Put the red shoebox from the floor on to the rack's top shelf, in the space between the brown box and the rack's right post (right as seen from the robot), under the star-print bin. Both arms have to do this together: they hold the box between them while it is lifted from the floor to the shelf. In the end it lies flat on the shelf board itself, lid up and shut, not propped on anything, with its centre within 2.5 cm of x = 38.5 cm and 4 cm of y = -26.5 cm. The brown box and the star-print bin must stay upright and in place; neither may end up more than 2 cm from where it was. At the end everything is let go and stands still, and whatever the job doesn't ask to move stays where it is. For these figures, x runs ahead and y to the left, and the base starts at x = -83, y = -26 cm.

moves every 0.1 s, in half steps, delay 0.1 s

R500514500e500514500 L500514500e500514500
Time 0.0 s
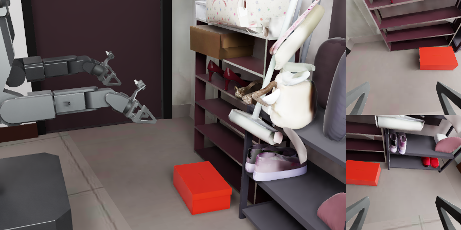C520 R481633606582553521532487406099e373609560 L434631734575554539536516408099e322609697

R499534496e498528499 L502528501e503530499
R499546496e498542499 L502540501e503542499
R499556496e498552499 L502552501e503554499
R499566496e498562499 L502560501e503562499
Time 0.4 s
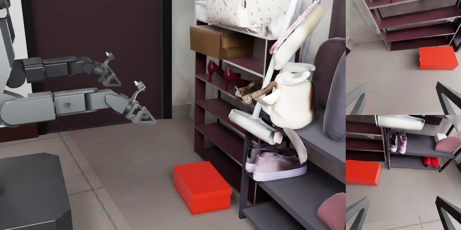C520 R481635606582553521532487406099e373610560 L434633734575554539536516408099e322610697

R499574496e498570499 L502568501e503570499
R498580495e499576497 L501574503e503576499
R497588497e499584497 L499582502e502584501
R497588497e501592498 L500588500e502592501
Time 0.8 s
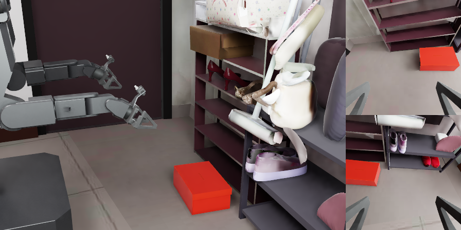C520 R482639605583552521532487406099e373614560 L434637734576552539536516408099e322613697

R496588499e499600497 L500586500e502600501
R496588499e499608497 L501586498e502608501
R496588499e499616496 L500586494e502616501
R496588499e500624494 L500588494e501624503
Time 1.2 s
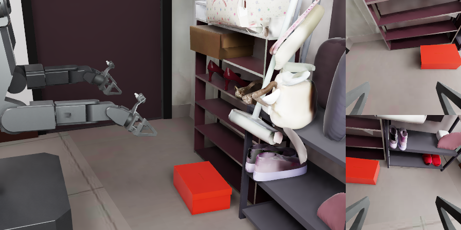C520 R481647605582553521532487406099e372617561 L434644735576552539536517408099e322616697

R496586499e501630492 L502588494e500632506
R498572499e502624490 L501574496e499624508
R498558499e503618486 L499558496e499618508
R500560500e503626486 L502560494e497626509
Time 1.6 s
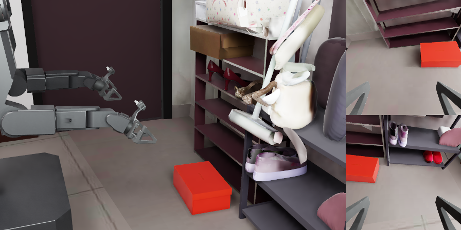C520 R481653605582554520532487406099e372620561 L433650735575553539536517408099e322620696

R500554500e503620486 L504552495e498620510
R500562500e503628486 L504562495e498628510
R499556502e505622487 L506554496e498622510
R500564500e503630486 L504562495e498630510
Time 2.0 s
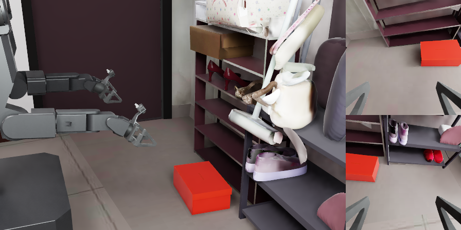C520 R481656605582553520532487406099e372623561 L433653735575553539536517408099e322623696

R500558500e505624487 L504556495e498624510
R500552500e505618487 L502552494e498618510
R499558502e505626487 L504558495e498626510
R502552501e505620487 L504554495e498620510
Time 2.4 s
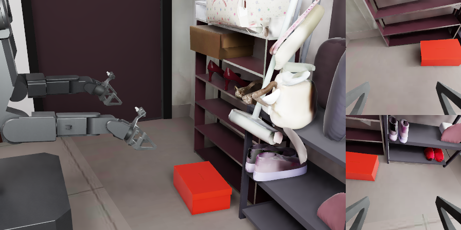C520 R481659605582554520532487406099e372626561 L433656735575553539536517408099e322626696

R499562502e505628487 L504562495e498628510
R499556502e503622486 L504554495e498622510
R499564502e505630487 L504562495e498630510
R500556500e503624486 L504556495e498624510
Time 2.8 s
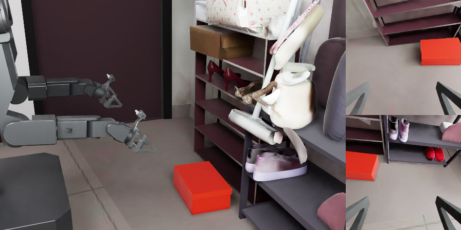C520 R481662605582553520532487406099e372629561 L433659735575553539536517408099e322629696

R500550500e505618487 L504550495e498618510
R499558502e505626487 L504558495e498626510
R502552501e503620486 L504554495e498620510
R500562500e505628487 L502562494e498628510
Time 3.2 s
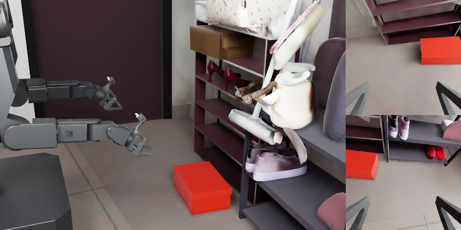C520 R481665605582554520532487406099e372632561 L433662735575553539536517408099e322632696

R500554500e503622486 L504554495e498622510
R499562502e505630487 L504562495e498630510
R499556502e505624487 L506554496e498624510
R500550500e505618487 L504550495e498618510
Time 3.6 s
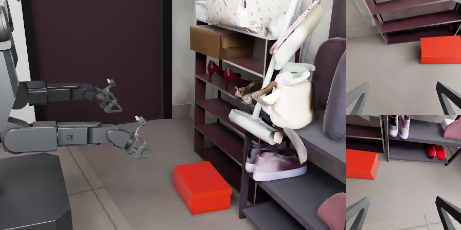C520 R481668605582553520532487406099e372635561 L433665735575553539536517408099e322635696

R499558502e505626487 L502558494e498626510
R502552501e503620486 L504554495e498620510
R499562502e503628486 L504562495e498628510
R500556500e505622487 L504554495e498622510
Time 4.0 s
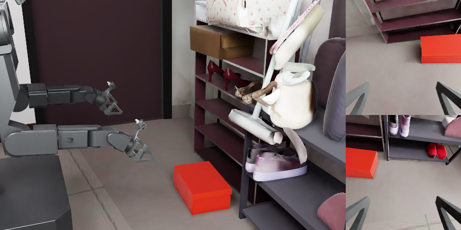C520 R481671605582554520532487406099e372638561 L433668735575553539536517408099e322638696

R499564502e505630487 L504562495e498630510
R499556502e505624487 L504556495e498624510
R499552502e503618486 L504550495e498618510
R499558502e503626486 L504558495e498626510
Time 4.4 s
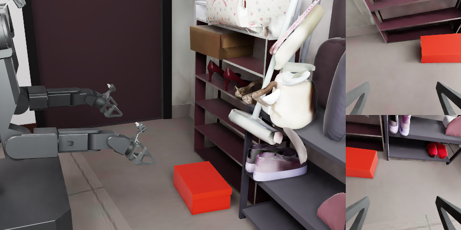C520 R481674605582554520532487406099e372641561 L433671735575553539536517408099e322641696

R502552501e503620486 L504552495e498620510
R500562500e503628486 L504562495e498628510
R500556500e503622486 L506554496e498622510
R499562502e505630487 L504562495e498630510
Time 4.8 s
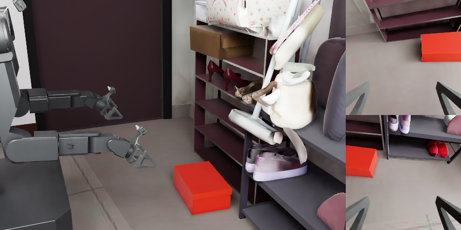C520 R481677605582553520532487406099e372644561 L433674735575553539536517408099e322644696

R499556502e503624486 L502556494e497624509
R499550502e503618486 L502552494e497618509
R499558502e503626486 L504558495e498626510
R502552501e503620486 L504554495e498620510
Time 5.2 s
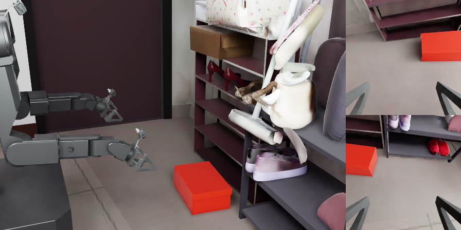C520 R481680605582554520532487406099e372647561 L433677735575553539536517408099e322647696

R500562500e503628486 L504562495e498628510
R500556500e505622487 L504554495e498622510
R499564502e503630486 L504562495e498630510
R499556502e505624487 L504556495e498624510
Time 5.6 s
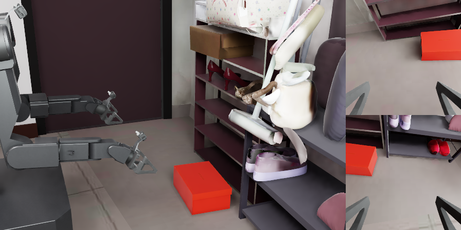C520 R481683605582553520532487406099e372650561 L433680735575553539536517408099e322650696

R500552500e505618487 L504550495e498618510
R499558502e505626487 L504558495e498626510
R502552501e503620486 L504554495e498620510
R500560500e505628487 L502562494e498628510
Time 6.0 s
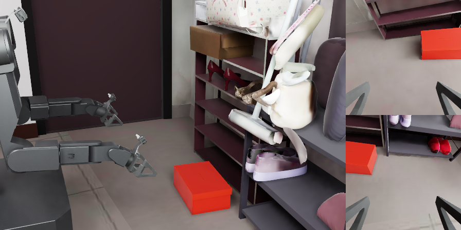C520 R481686605582554520532487406099e372653561 L433683735575553539536517408099e322653696

R500554500e503622486 L504554495e498622510
R500562500e505630487 L504562495e498630510
R499556502e505624487 L506554496e498624510
R500550500e503618486 L504550495e498618510
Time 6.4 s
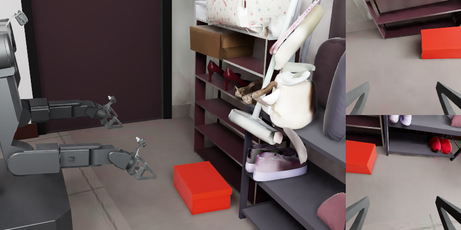C520 R481689605582553520532487406099e372656561 L433686735575553539536517408099e322656696

R499558502e505626487 L502558494e497626509
R502552501e505620487 L504554495e498620510
R499562502e503628486 L504562495e498628510
R500554500e505622487 L506554496e498622510
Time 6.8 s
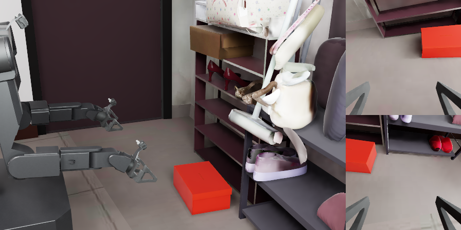C520 R481692605582554520532487406099e372659561 L433689735575553539536517408099e322659696

R499564502e503630486 L504562495e498630510
R499556502e505624487 L504556495e498624510
R499550502e505618487 L502552494e497618509
R500558500e503626486 L504558495e498626510
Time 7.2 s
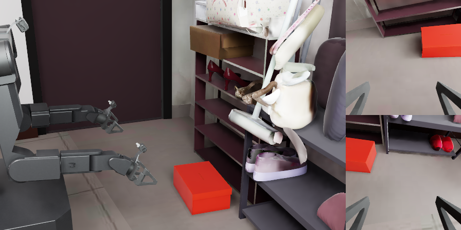C520 R481695605582554520532487406099e372662561 L433692735575553539536517408099e322662696

R502552501e503620486 L504552495e498620510
R500562500e505628487 L504562495e498628510
R500556500e503622486 L504554495e498622510
R499564502e503630486 L504564495e498630510
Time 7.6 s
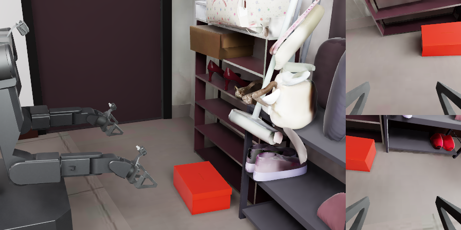C520 R481698605582553520532487406099e372665561 L433695735575553539536517408099e322665696

R499556502e503624486 L504556495e498624510
R499550502e505618487 L502550494e498618510
R499558502e503626486 L504558495e498626510
R502552501e503620486 L506554496e498620510
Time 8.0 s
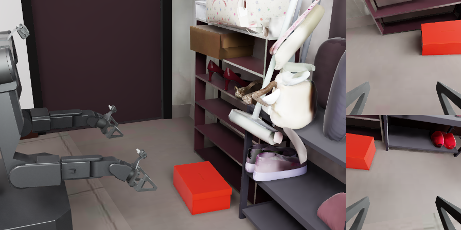C520 R481701605582554520532487406099e372668561 L433698735575554539536517408099e322668696

R500562500e503628486 L504562495e498628510
R500556500e505622487 L504554495e497622509
R499562502e503630486 L504562495e498630510
R499556502e503624486 L504556495e498624510
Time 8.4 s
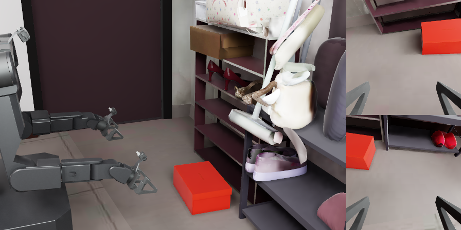C520 R481704605582553520532487406099e372671561 L433701735575553539536517408099e322671696

R499550502e503618486 L502552494e497618509
R499558502e503626486 L502558494e498626510
R502552501e503620486 L504552495e498620510
R500562500e503628486 L504562495e498628510
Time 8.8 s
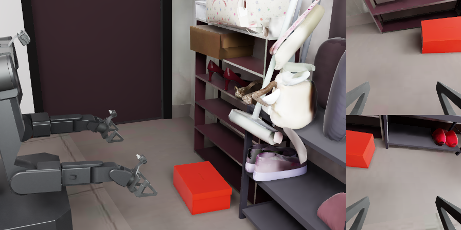C520 R481707605582554520532487406099e372674561 L433704735575553539536517408099e322674696

R499556502e503622486 L506554496e498622510
R499550502e505618487 L504550495e498618510
R499546502e503614486 L504544495e498614510
R502542501e503610486 L504544495e498610510
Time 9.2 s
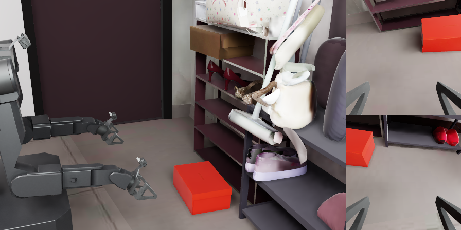C520 R481710605582554520532487406099e372677561 L433708735575554539536517408099e322677696

R502540501e503606486 L506538496e498606510
R503542499e503602486 L506536496e498602510
R501540498e503598486 L505536498e498598510
R500540500e503594486 L506534500e500594511
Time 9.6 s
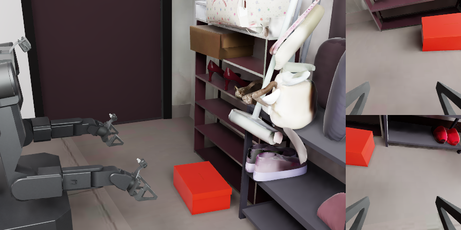C520 R481711605582554520532487406099e372680561 L433709735575554539536517408099e322680696

R500540500e504590489 L504534499e498590510
R500542500e503586491 L504534499e499586508
R501542498e503582491 L505534498e499582508
R501542496e503578491 L505536498e502578507
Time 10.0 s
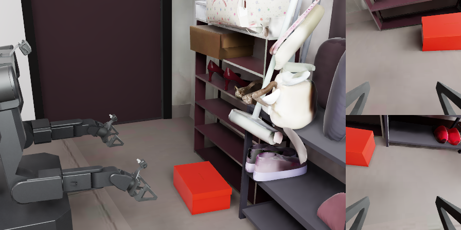C520 R481712606582554521532487406099e372683561 L433710734575554539536516408099e322683696

R501542496e503574491 L505536498e502574507
R502542494e503570491 L505536498e502570507
R502542494e503566491 L504536499e500566506
R503540492e502562490 L504536501e500562506
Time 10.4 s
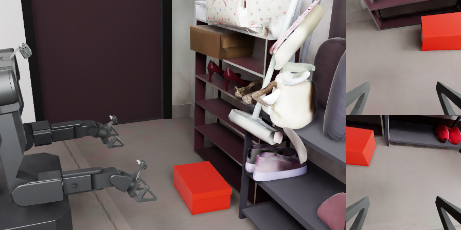C520 R481713607581554521532488406099e372686561 L434711734575554539536516408099e322686696

R501540492e502558490 L503534503e500558506
R503540492e502554490 L503534503e500554506
R503540492e503548492 L502530505e500550506
R503538492e500544494 L502530505e500544506
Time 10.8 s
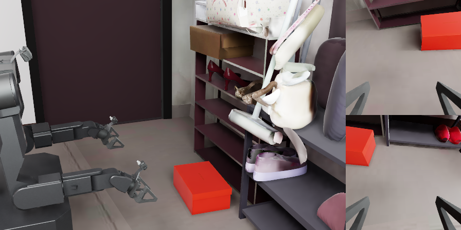C520 R481714607582554521532488406099e372689561 L434712733575554539536515408099e322689696

R501536492e500538494 L502526507e500536506
R501530492e500532494 L502524507e500532506
R501524492e500526494 L502518507e500526506
R503518492e502520494 L502512507e500520506
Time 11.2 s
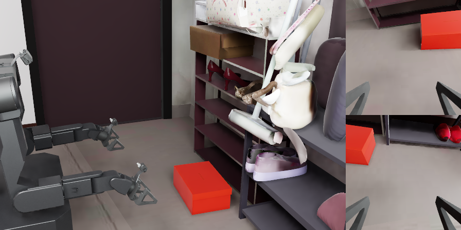C520 R481716607582554521532488406099e372691561 L434715733575554539536515408099e322691696

R503514492 L500506506
R501510492 L500504506
R501508492 L499500508
R501508492 L500500506
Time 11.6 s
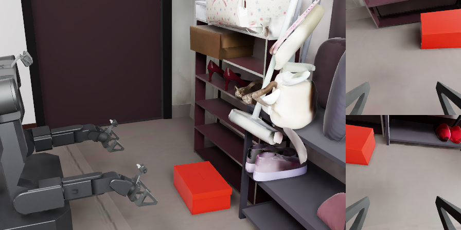C520 R481717607582553521532488406099e372693561 L434716733575554539536515408099e322692696

R501508492 L499498508
R499508491 L500498506
R501508492 L500500506
R500506494 L499502504
R499504496
hold
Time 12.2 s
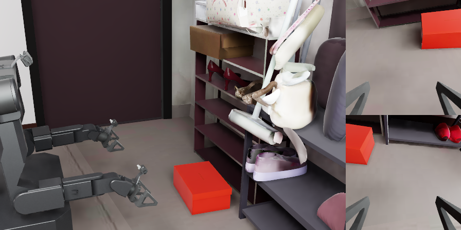C520 R481718606582554520532487406099e373693560 L434716734575554539537516408099e322692697

hold
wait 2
R493508508496486499464 L500510489504514501464
R486516514491472495464 L499520478510528502464
R481528512487468495478 L493530478513532505477
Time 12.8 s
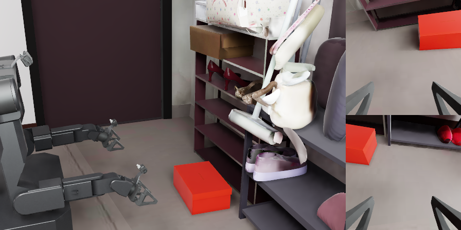C520 R481717608582551527540484410065e374692557 L436714732580550534528518406065e321691700

R473540511486468497500 L486546474511532510500
R471542515486466497500 L486552469509532510500
R474538514486466497500 L489546471510532508500
R475536510486468497500 L487546472512532509500
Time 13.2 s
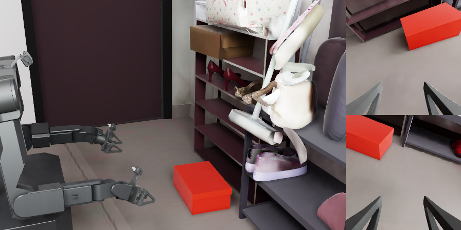C520 R477722611576550542559476423062e376689549 L435719726585550518505527404061e318688708

R476534513486468497500 L489546473512532509500
R477534517486466497500 L488544474512532509500
R479532516484466496500 L492542476512532507500
R484526514485468495500 L495538479514532507500
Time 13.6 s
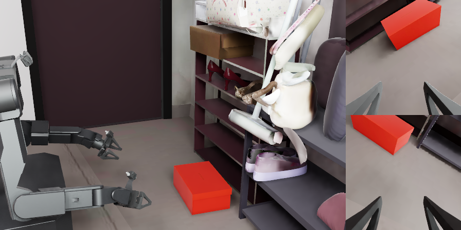C520 R471729614566553554574468441062e380685543 L433726719586552501481534408061e317685715

R489518517488468493500 L501532479514532507500
R487520519488466493500 L505526481513532505500
R488524517488466493500 L503528480513532505500
R488524515487468495500 L499534480513532505500
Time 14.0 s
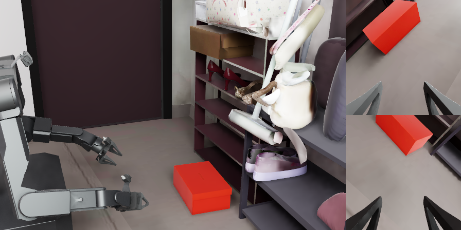C520 R468732618554554564584460463062e386681539 L433731714583554486459541418061e320681721

R488524515487468495500 L499534480513532505500
R488522517489470494500 L500532483513528505500
R491520512489474496500 L500526487511524504500
R492518510491478497500 L502522490509520505500
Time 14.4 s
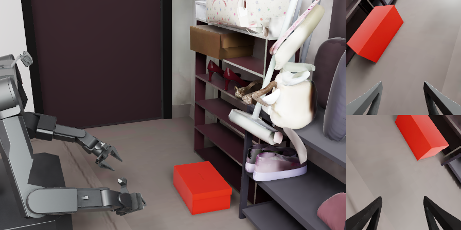C520 R464736621542557571588455484062e392678538 L432736708578557473443546432061e324678725

R498508506495488496500 L501516498507510505500
R499508504494490498500 L502512501506508502500
R495510507494488498500 L499514496506512502500
R497510508494486498500 L501516496508514503500
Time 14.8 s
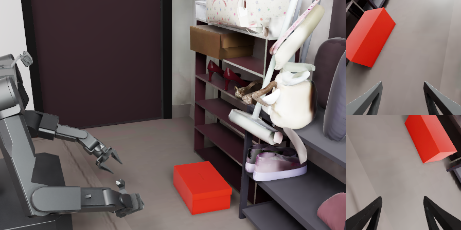C520 R463738622537559572588453493062e396677539 L432738706574559468437546438061e327677727

R497508508495486496500 L505512498508514501500
R499508504493486495500 L503512497508512503500
R501506503494492498500 L502510501505506504500
R504502501 L502506505
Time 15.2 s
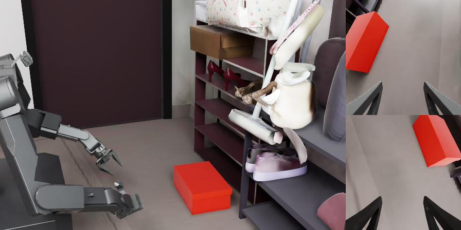C520 R462740623532560573588452501062e398676539 L432739705571560464432548445061e329676728

R504500501 L502504507
L502504507
L502504507
L502504505
hold
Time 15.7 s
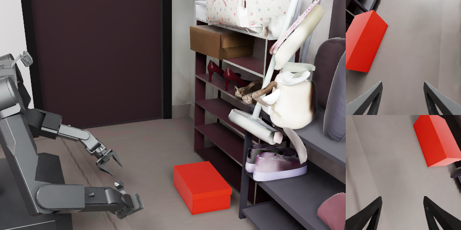C520 R462740623532560573588452501062e399675539 L432740705571561465431548445061e330676729

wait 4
B504501499
B509503498
B514504498
B518506498
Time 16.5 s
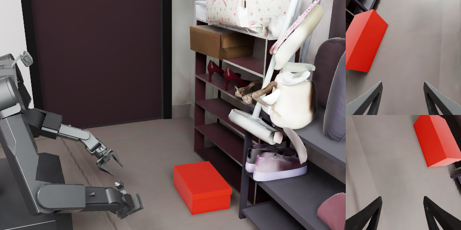C520 R463739623532560573587452502062e400675540 L433740706571561465431548445061e331676729

B520507498
B520508498
B520508498
B520508498
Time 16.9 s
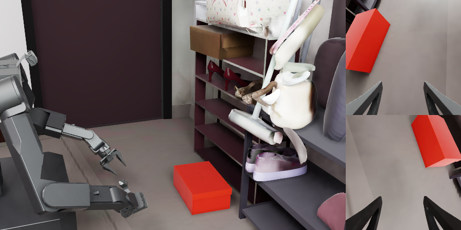C520 R467739626532560573587452501062e403675542 L437740708571561464431548446061e335676732

B520508498
B520507498
B520507498
B520507498
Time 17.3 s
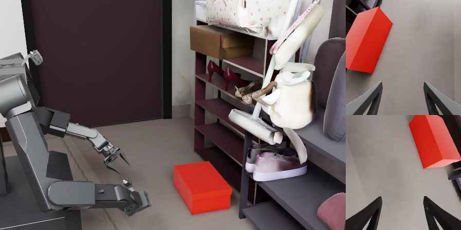C520 R471739628533560573587452501062e407675545 L441740711571561464431548446061e339676735

B520508498
B520508498
B520508498
B521508498
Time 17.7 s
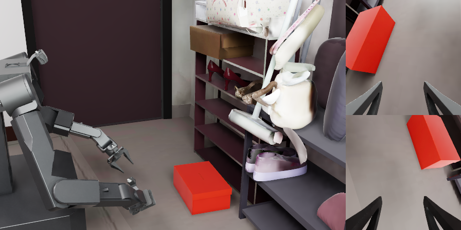C520 R475739631533560573587452501062e411675548 L446740714570561464431548446061e344676738

B521508498
B521508498
B520508498
B520507498
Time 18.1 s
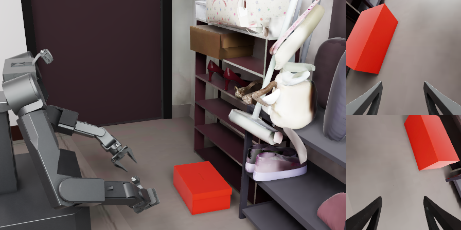C520 R479739633533560573587452500062e414675551 L450740716570561464430548447061e348676741

B520507499
B520507498
B520508498
B520508498
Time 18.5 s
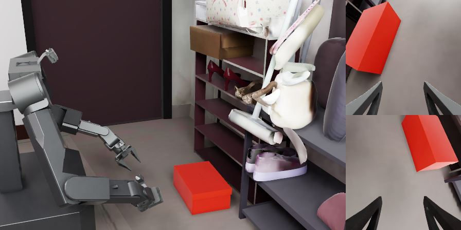C520 R483739636533560573587452500062e418675553 L454740719570561463430548447061e353676744

B520508498
B520508498
B520508498
B520508498
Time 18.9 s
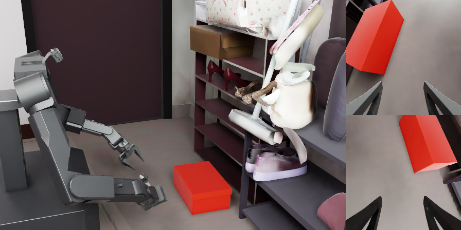C520 R487739638534560572587452500062e422675556 L459740722570561463430548447061e357676747

B520508498
B520507498
B520507498
B520507498
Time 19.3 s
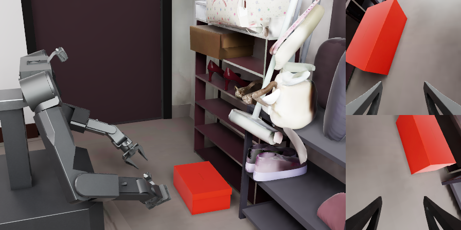C520 R491739641534560572587452499062e425675559 L463740724570561463430548447061e362676750

B520508498
B520508498
B521508498
B521508498
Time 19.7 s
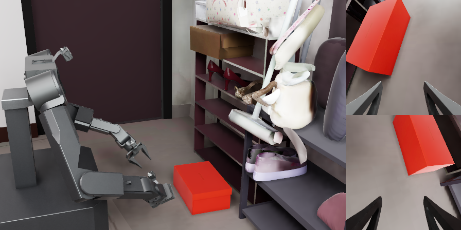C520 R495739643534560572587452499062e429675561 L467740727570561463430548448061e366676753

B521508498
B520508498
B520508498
B520507498
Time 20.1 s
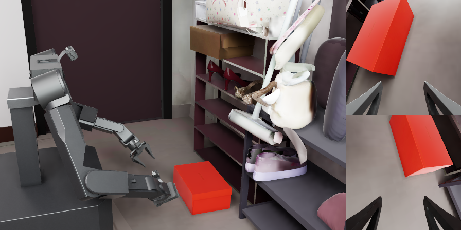C520 R499739646534560572587452499062e433675564 L472740729570561462429548448061e371676756

B520507498
B520507498
B520508498
B520508498
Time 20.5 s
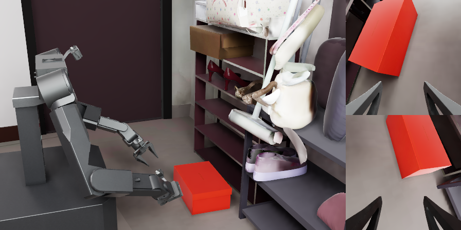C520 R503739648535560572587452498062e437675567 L476740732569561462429548448061e375676759

B520508498
B520508498
B520508498
B520508498
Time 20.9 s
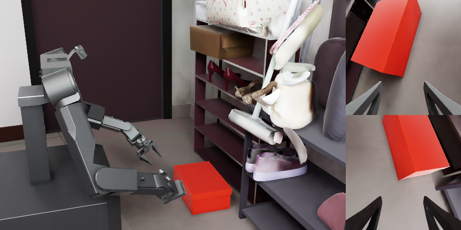C520 R507739650535560572587452498062e440675569 L481740734569561462429548448061e380676761

B520508498
B520508498
B520507498
B520507498
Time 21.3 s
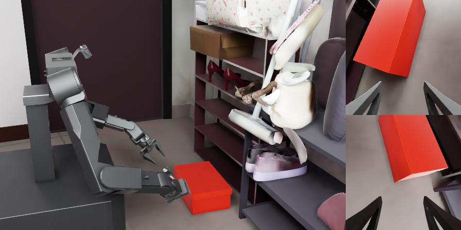C520 R511739653535560572587452498062e444675572 L485740737569561461429548449061e384676764

B520507498
B520508498
B521508498
B521508498
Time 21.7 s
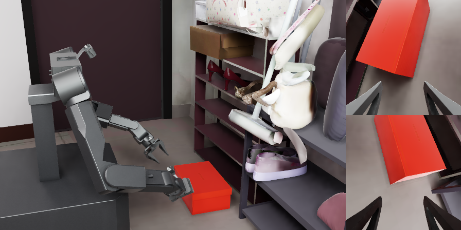C520 R515739655536560571587452497062e448675575 L489740739569561461429548449061e389676767

B521508498
B520508498
B520508498
B520508498
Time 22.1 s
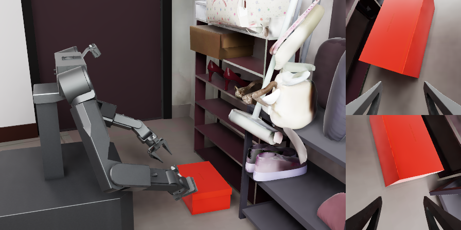C520 R520739658536560571587452497062e452675577 L494740742569561461428548449061e393676770

B520508498
B520508498
B520507498
B520507498
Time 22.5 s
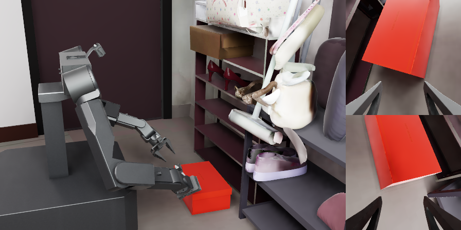C520 R524739660536560571587452497062e456675580 L498740744569561461428548450061e398676773

B515506499
B511505499
B506503500
hold
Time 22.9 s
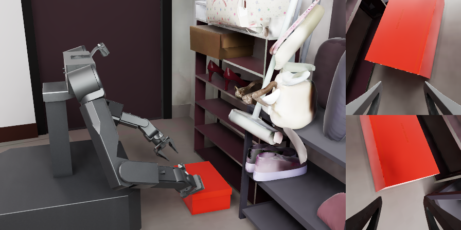C520 R527739662536560571587452497062e458675582 L501740746569561461428548450061e401676775

hold
hold
R499530504 L501530498
R498560508 L501560496
R495566509 L497566495
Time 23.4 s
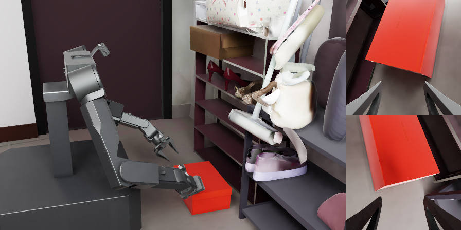C520 R527744660537560571587450497062e459676584 L501744748569561461429550450061e402676774

R496564520 L502568480
R505564518 L508568481
R505554512 L506556487
R498558514 L505560485
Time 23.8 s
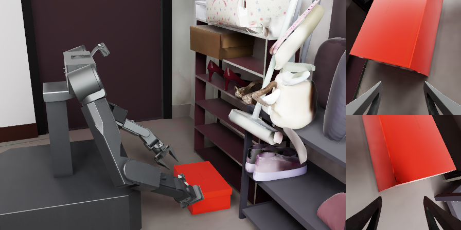C520 R526756663536561571587452497062e461679592 L501756746569561461428548450061e408678769

R501556517 L509560484498500499500
R503544518 L510548482
R505534525 L511538476
R512528522 L516532480
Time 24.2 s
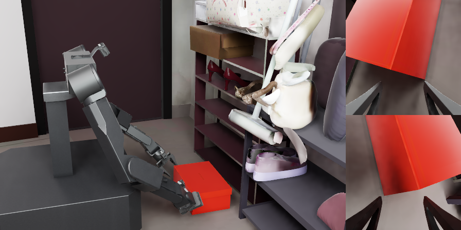C520 R526764666536560571587451497062e464680600 L503764744569560460429549450061e416679764

R510520522 L518522482
R509508526 L521510479
R513504520 L520506483
R514500517 L515506486
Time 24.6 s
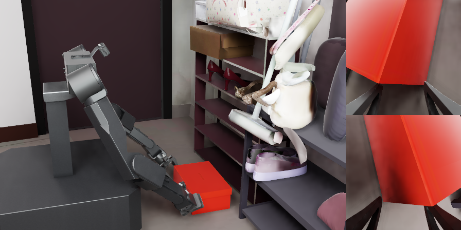C520 R528767668536561570588452497062e467680606 L505767743569561461429548449061e421679761

R508496523 L515500477
R499498523 L510498474
R497498524 L508500473
R496498526 L509498469
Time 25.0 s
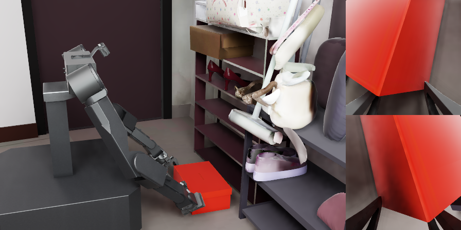C520 R528767671536561570588452496062e468679608 L507767742569561461429548449061e423679759

R496496526 L510498465
R495496530 L509498463
R493496529 L508496467
R494494527 L509496471
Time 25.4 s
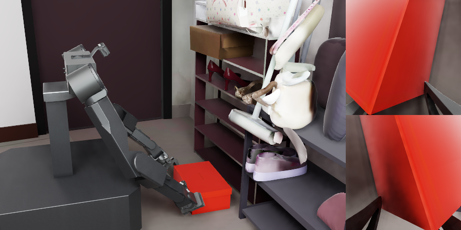C520 R528767671537562569588452496062e468680608 L507768741569562462429548449061e423679759

R495494525 L510492474
R496492526 L507494475
R495494525 L505496475
R495494525 L509494476
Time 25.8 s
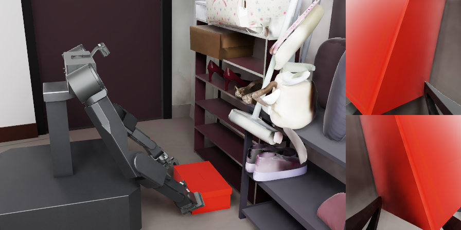C520 R528767671537562569588452496062e468680609 L508768741569562462429548449061e423679759

R495494524 L509494476
R495494524 L507494477
R496494522 L507494477
R496494522 L507494475
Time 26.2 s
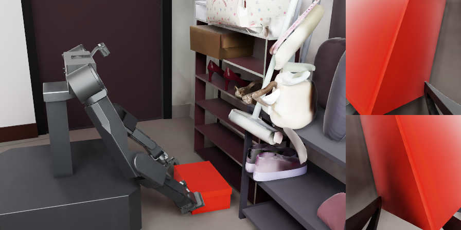C520 R528767671537562569588452496062e468680609 L508768741569562463429549449061e423679759

R496494522 L507494477
R496494522 L507496477
R496494522 L507494477
R494494521 L507496477
R494494521 L507496477
R496494522 L507496477
R498492522 L507496477
R496494522 L505496476
R494480519505496497500 L505480476497504495500
R492466519506496495500 L504466478498504493500
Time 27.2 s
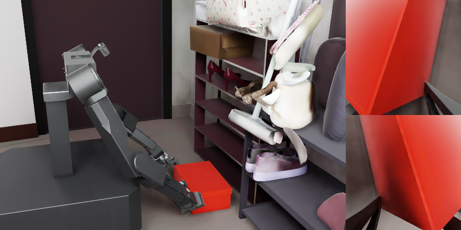C520 R529767671538563568587451496063e467680607 L508767741569563464429549449062e422680759

R494442521510496495500 L504446478497504491500
R494434521510498495500 L508436479497504491500
R500426521510496495500 L512426481495504490500
R503422524510496495500 L514422481497504491500
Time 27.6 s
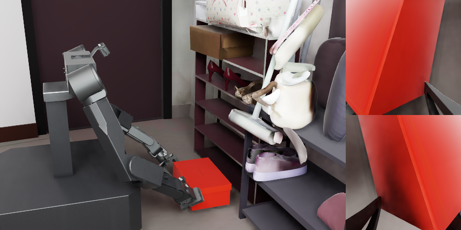C520 R528759671539562568587450496063e463680600 L507760740569563464429550450062e414680763

R501424523508496494500 L512426481497504491500
R496428522507496496500 L508428479494506492500
R492452519509494497500 L504454478495506494500
R494470519509494497500 L506472479496504493500
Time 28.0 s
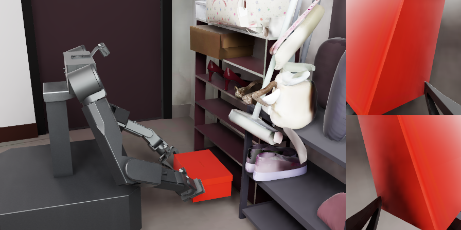C520 R529749672540560569585448496063e462680594 L508749741571561464430552451062e410679767

R492488519506496500500 L503488476495504496500
R490490518 L501492475495504496500
R490490518 L503490476495504496500
R490490518 L503490476495504496500
R490490518 L503490476494504498500
R490490518 L503490476496504499500
R490490518 L503490476497504497500
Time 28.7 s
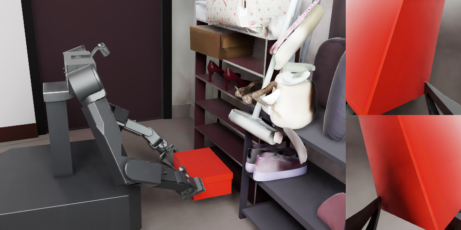C520 R529748672540560569585448496063e461679594 L508749741571561465430552451062e409679768

R491490516 L505490476495504496500
R490490518 L503490476495504496500
R490490518 L503490476495504496500
R491490516 L503490476495504496500
R491490516 L503490476495504496500 B502496504
R491490516 L503490476495504496500 B502491509
R490490518 L503490476495504496500 B503487514
R491490516 L503490476495504496500 B503482515
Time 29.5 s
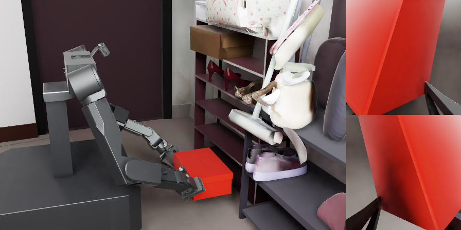C520 R529748672540560570585448496063e462679593 L508749741571561465431552450062e408679767

R491490516 L503490476495504496500 B504480516
R491490516 L503490476495504496500 B504479516
R491490516 L504490476495504496500 B504479516
R491490516 L504490476495504496500 B504479516
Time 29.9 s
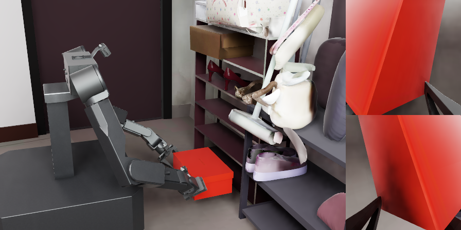C520 R531748673537560571585448499063e466679592 L507749741573561468433552448062e407679764

R490490516 L504490476495504496500 B504479517
R490490516 L504490476495504496500 B504479517
R490490516 L504490476495504496500 B503480516
R489490517 L505490476495504496500 B503480516
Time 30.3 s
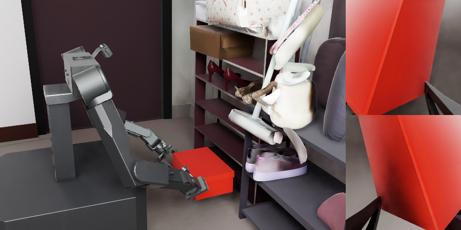C520 R532748673535560572585448502063e470679590 L506749741574561470435553445062e405679760

R490490515 L505490476495504496500 B503480516
R490490515 L505490476494504498500 B503484512
R490490515 L505490476494504498500 B503489507
R490490515 L507490477495504496500 B502493503
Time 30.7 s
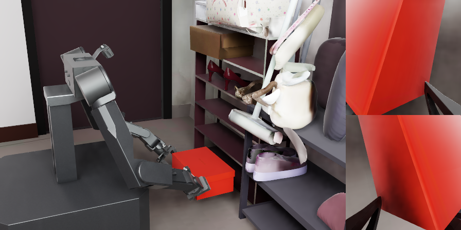C520 R534748673533560573585448504063e474679589 L506749740574561472436552444062e404679757

R489490515 L507490477495504496500
R489490515 L507490477495504496500
R489490515 L507490477495504496500
R489490515 L507490477495504496500
R489462515 L507462477495504496500
R489434515 L505434476495504496500
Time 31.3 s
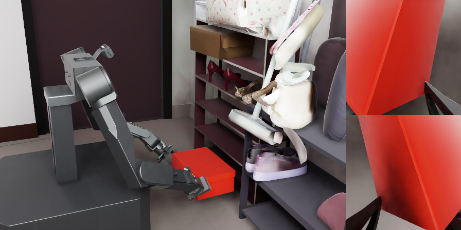C520 R534748673533561572586449504063e474679587 L506749739574562472436551443062e403679757

R493400517508494497500 L509398478497506492500
R496384520508494497500 L510384480497504492500
R496372520509492495500 L508372480497504490500
R494370519509492495500 L505370476497504490500
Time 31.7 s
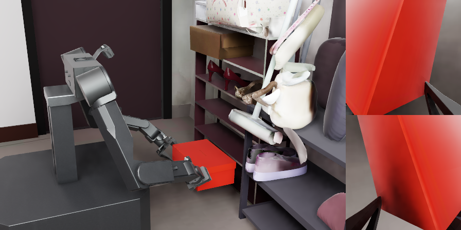C520 R534730673533562572586449505063e474677581 L506731739574562473436551442062e399677760

R493368517509490495500 L502368475497504490500
R493366517509490495500 L502366475497504490500
R492366514508490497500 L502362473497506490500
R499356519509490495500 L504360474497506490500
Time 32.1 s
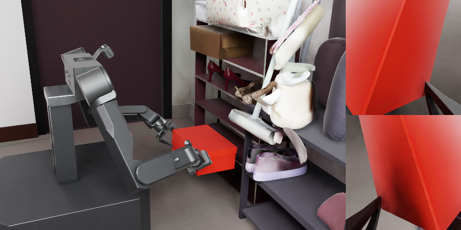C520 R533710672531562572587451506063e475674576 L505710738574562475438550440062e395676763

R501352518507490492500 L506360474498506488500
R501350518510490491500 L510356476500506489500
R498352516509490493500 L510356476500508489500
R495356513507490492500 L508356475500508489500
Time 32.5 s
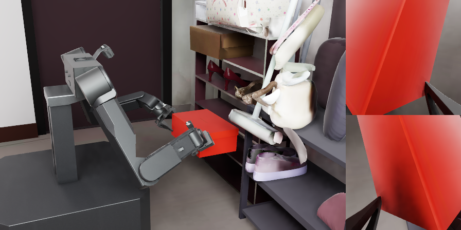C520 R535687672530562573587451506063e480669575 L506687737575562476439550438063e398673765

R495358513507490492500 L506360474502508490500
R491360511507490494500 L506360474502510490500
R492362510505490493500 L504362474502510490500
R489362511506490492500 L504364474502508490500
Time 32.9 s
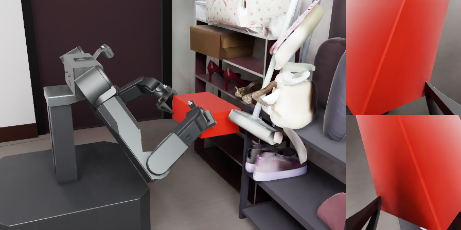C520 R537662671530561574587450506064e488661575 L507663736576561476440550437063e406668770

R488368508505490493500 L503368471503508493500
R487374505503490493500 L501374470503510493500
R489376506503490493500 L502376468503510493500
R487378505502490494500 L502378468503508493500e552408547
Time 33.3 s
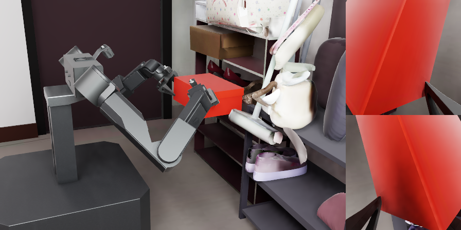C520 R538639670530560574586449506064e498649574 L508640735576560477441550437063e416656776

R488384502502490494500 L503382467503508493500e548396548
R486390503504488495500 L498388467507510494500
R492402499503492497500 L501398461504510495500
R495406496503494499500e524406479 L505402457502512494500e544408520
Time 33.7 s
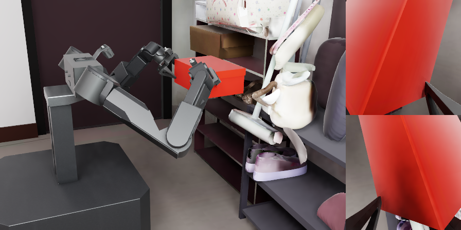C520 R538618668530559575585448507064e505634573 L508619734577560479443552437063e425640782

R499410493503494499500e518400473 L509408452500512496500e540402519
R492416494500492496500 L506414459502512496500
R488426504501490498500 L508426469501508498500
R488430502503492499500 L511432468498506499500e524422504
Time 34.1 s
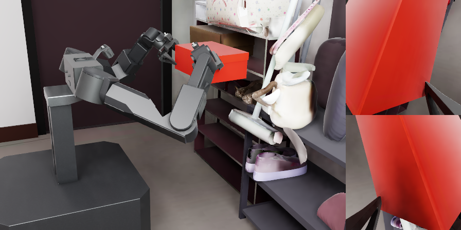C520 R540602665530559575585448507064e507620570 L509602730578559478442554439063e431625785

R490452503505494498500e502450490 L511454468496508498500e516440502
R483478510505490498500e496466488 L503478477502508496500
R479498513500490500500 L499504480498508499500
R479498515500490500500 L501508483497506501500
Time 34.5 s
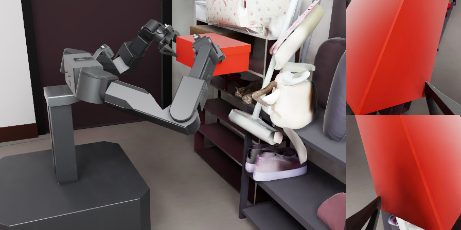C520 R542597663531559575585448506064e508613569 L510595728579557477443554438063e433617786

R477492514503490499500 L501506483497506501500
R476490516503490497500 L501504483498506499500
R476490516503490497500 L501504483498508499500
R477490514503490497500 L501504483498508499500
R476490516503490497500 L501504483498506499500
R476490516505490498500 L501504483498506499500
R476490516505490498500 L501504483498506499500
R477490514503490499500 L501504483498506499500
R477490514503490499500 L501504483498508499500
R493488527502490496500 L519508497496508498500
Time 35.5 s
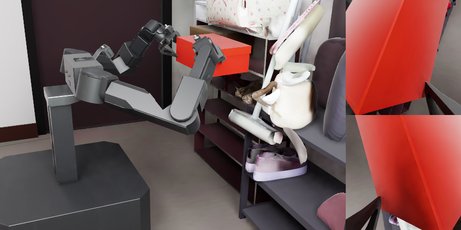C520 R542597663531560574585448506064e508613570 L511596728579557477443554438063e433617786

R511484541500490496500 L537512509493508497500
R530482558502490496500 L558516526491504501500e496480505
R540482562503490499500e526462552 L568516530492502503500e501470503
R514486551504488502500e516464530 L544510520
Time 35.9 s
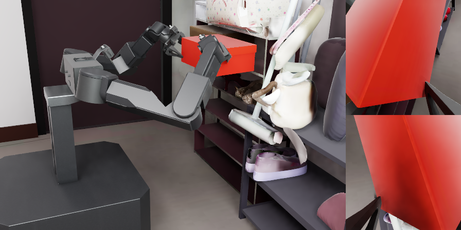C520 R551597668533560573584447507064e511610575 L520599733579556474442553438063e432616786

R519484542503490499500 L546492510
R536486545503490497500 L558488511500506496500
R534490544504494502500 L553488507e526474489
R535488542506494502500 L556488506496504500500e529474486
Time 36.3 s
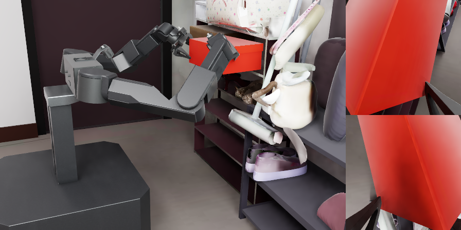C520 R559597673532561572584446508064e514606582 L528600739579557475442553438063e434613785

R543490543504492500500 L563486509497506497500
R535486542506494502500 L558486506
R537486541506494502500 L556488506
R545488542504494500500 L564484507
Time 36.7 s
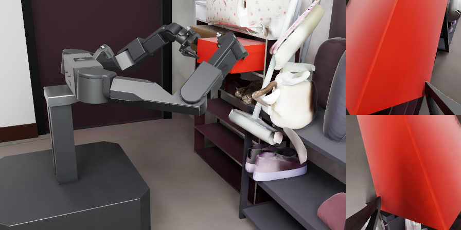C520 R568598678532561573583445510064e517603590 L538601744579556474442553439063e438609783

R532482537507496503500 L551482502
R527482535507494503500 L548484500
R531484534504494500500 L548486498497504497500
R525482534506496502500 L543484496
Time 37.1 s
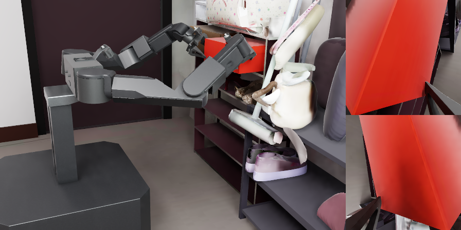C520 R578599683532561572583445510064e518599597 L547601748579556475442553438063e443606780

R515480532508494501500 L535486495
R515486528506494500500 L534488492499506497500
R513484527506496502500 L532488491
R502480522506496500500 L522488488
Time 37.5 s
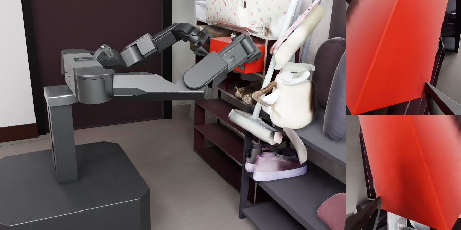C520 R583599685532561573583445509064e519595603 L553601751579556474442553439063e446603778

R496488520506496500500 L515494485
R494496519504496502500 L511500483
R497500518504496502500e499486508 L511504483
R495502517503494503500 L509508482497504503500
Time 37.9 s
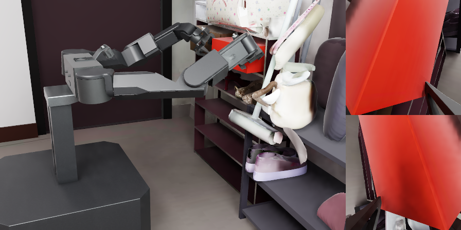C520 R585600686532560573583446509064e519593605 L554602752579555475443554438063e447602777

R490500513500494504500 L505514476495504507500
R489498511500496506500 L504518476495506507500
R488498513502496505500 L505514476496506505500
R490498513 L505514476497506503500
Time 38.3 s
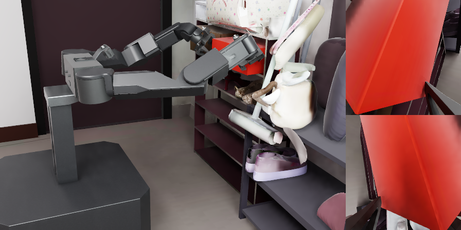C520 R585601686530562573584447510064e519592606 L554602752579556474442552437063e448602777

R490498513 L507512477497506503500
R490498513 L507514477498506504500
R490498513 L507514477
R490498513 L507514477
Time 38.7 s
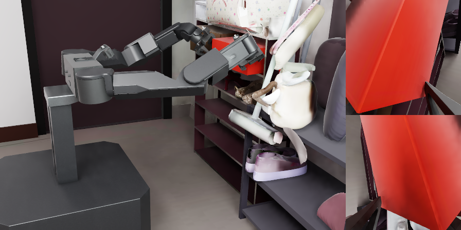C520 R585601686530562573585448510064e519592605 L554602752578556474442552437063e447602777

R490498513 L507514477
R490498513 L507514477
R490498513 L507514477
R490498513 L507514477
R490498513 L507514477
R490498513 L507514477
R490498513 L507514477
R491500501504496500500 L498510488501504503500
R493502491508496501500 L490506498504504502500
R494498482509496499500 L482504506506504500500
R497500477511498500500 L477500514506504500500
R496494479514502486500 L481496516510498487500
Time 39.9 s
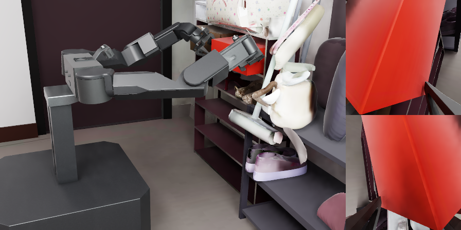C520 R583601686529559575584446510064e519596602 L552602751577558473440554441063e446603778

R495490481519506475500 L485492515511490472500
R489492478516506467500 L477496508513492469500
R486486481518506466500 L475492503513494469500
R486480481520508467500 L477484508514492467500
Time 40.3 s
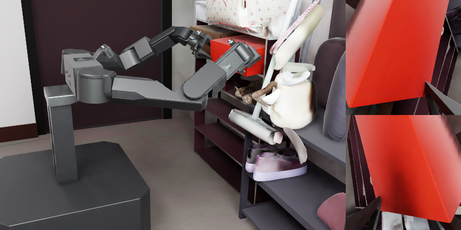C520 R583601685543544579572431499064e518606594 L552602750588544483455570444063e442610780

R484482481519506469500 L477484508512492466500
R484486481519506469500 L477490508511492468500
R487488479519508469500 L479492509509492467500
R489488480519508469500 L481492509510494465500
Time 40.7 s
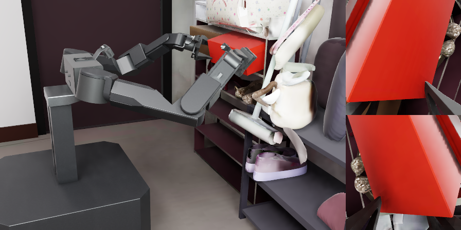C520 R581599685554522581555418486064e515617588 L550600749597522491476583449063e438618782

R492486482519508469500 L483490510510494465500
R499486487520506472500 L491490516508494469500
R505488489520506472500 L500492522508494469500
R515490491513506484500 L509492530506494481500e497522497
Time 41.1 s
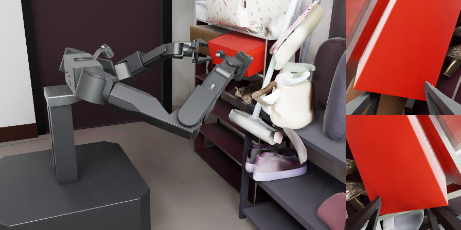C520 R580597685560498580535410472064e513625586 L550597749600497494500589455063e436625782

R524500495505506498500 L519506534
R525502493 L520512530
R526504494 L521510528497496501500
R527504492 L520510530
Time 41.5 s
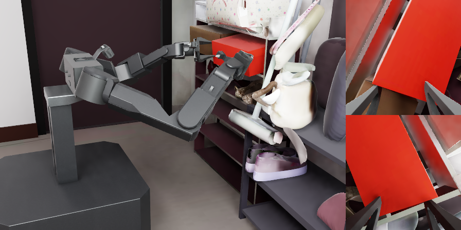C520 R582597686560495580533411470064e513627588 L551596750600494493503590456063e437627781

R526502494500506500500 L524512531
R523502490500506500500 L518512529500496504500
R523504492 L518512529
R525504493499506502500 L520512530
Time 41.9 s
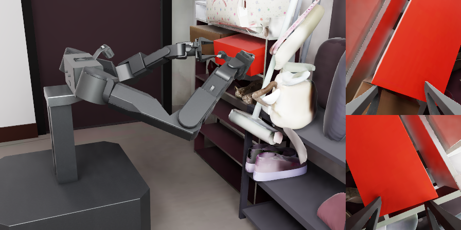C520 R583597687561494579532411469064e514627589 L554596751599493492503589455063e438626781

R526504494498506504500 L522512531500496504500
R523504492498506504500 L518514529498496504500
R520504489 L513514527498494504500
R516504487 L509514525500494504500
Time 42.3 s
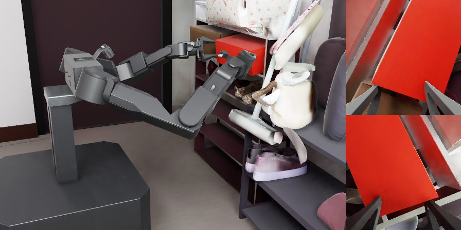C520 R585597688562494578532411468064e514626590 L556596752599493492503589455063e439625780

R516504487 L508514523500496506500
R516504487 L509514525500494506500
R516504487 L507514525500494504500
R514504486 L506514522
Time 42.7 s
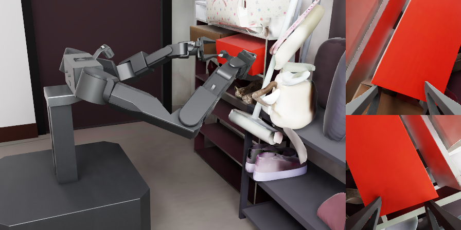C520 R585596688562495578532411468064e514626590 L556597753600494492502590455063e439625780

R514506486 L503508519
R509502489 L500502515
R506500492 L497498507
R506498492 L497498507
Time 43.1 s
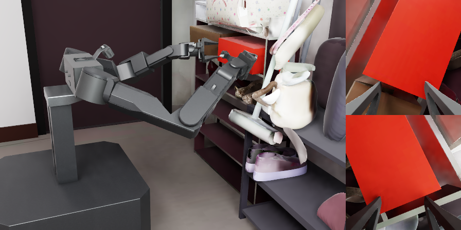C520 R586597687563495578533411468064e514626590 L557598754600495493501589455063e439625780

R503498493 L497498507
R502498494 L498500506
R502500496 L498500506
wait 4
R479500487 L476500490
R455500477 L455500479
R429496473 L430496469
R424512480499494497500 L429502468
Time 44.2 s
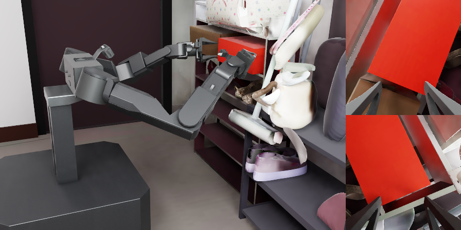C520 R581595683565495576532411467064e513627586 L551598752600496495502590456063e436627781

R428514486499494497500 L434502471
R450508490 L454498475
R458504491 L463498480
R462506493 L465500486
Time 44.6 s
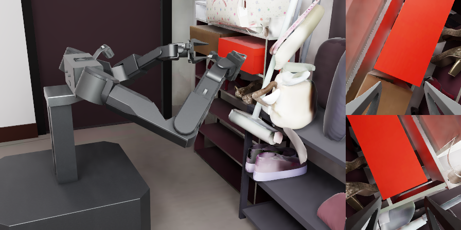C520 R572596680564495577531411468064e510630580 L543597748600495494502590456063e431629784

R463510491 L465504490
R468510493 L469504492
R474510496 L475502492
R476510495 L478502491
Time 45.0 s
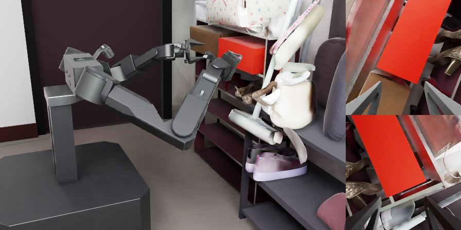C520 R568596678564495577531410469064e508631577 L538597746600495494502590456063e428630785

R478510495 L477504493
R478510495 L476504495
R478508495 L478504495
R484508498 L484502498
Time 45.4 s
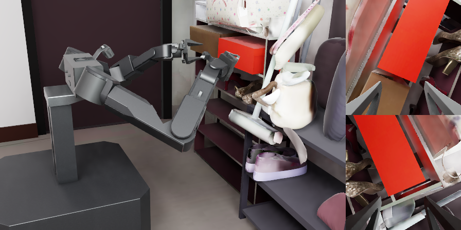C520 R565596677563495577531410469064e507632576 L536597745600495494502590456063e427631785

R489508500 L490504498
R491510501 L491506501
R491510501 L493506501
R493510501 L493506501
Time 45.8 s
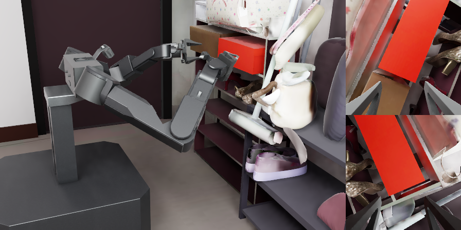C520 R564596677563495577531410468064e507632575 L535597744600495493502590456063e427631785

R496508500 L493504501
R498504499 L493504501
L496502500
hold
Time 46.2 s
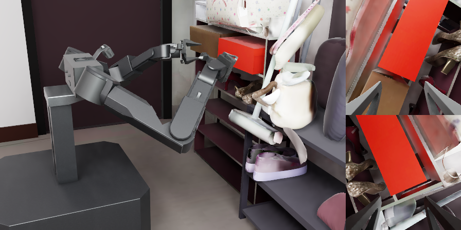C520 R564597677563495577532410469064e507632575 L534598744600495493501590456063e426631785

hold
hold
hold
hold
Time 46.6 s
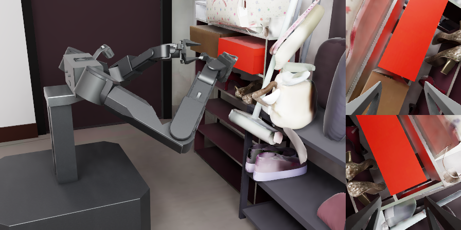C520 R564597677563495577532411469064e507633575 L534598744600495493501590456063e426631785

hold
hold
hold
hold
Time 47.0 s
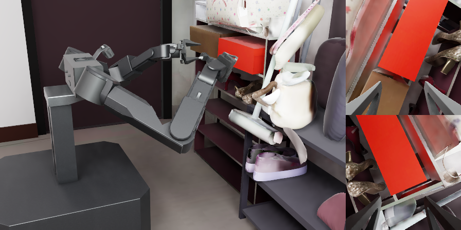C520 R564597677563495577532411469064e507633575 L534598744600495493501590456063e426631785

hold
hold
hold
hold
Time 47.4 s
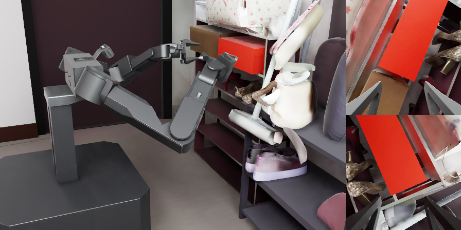C520 R564597677563495577532411469064e507633575 L534598744600495493501590456063e426631785

done
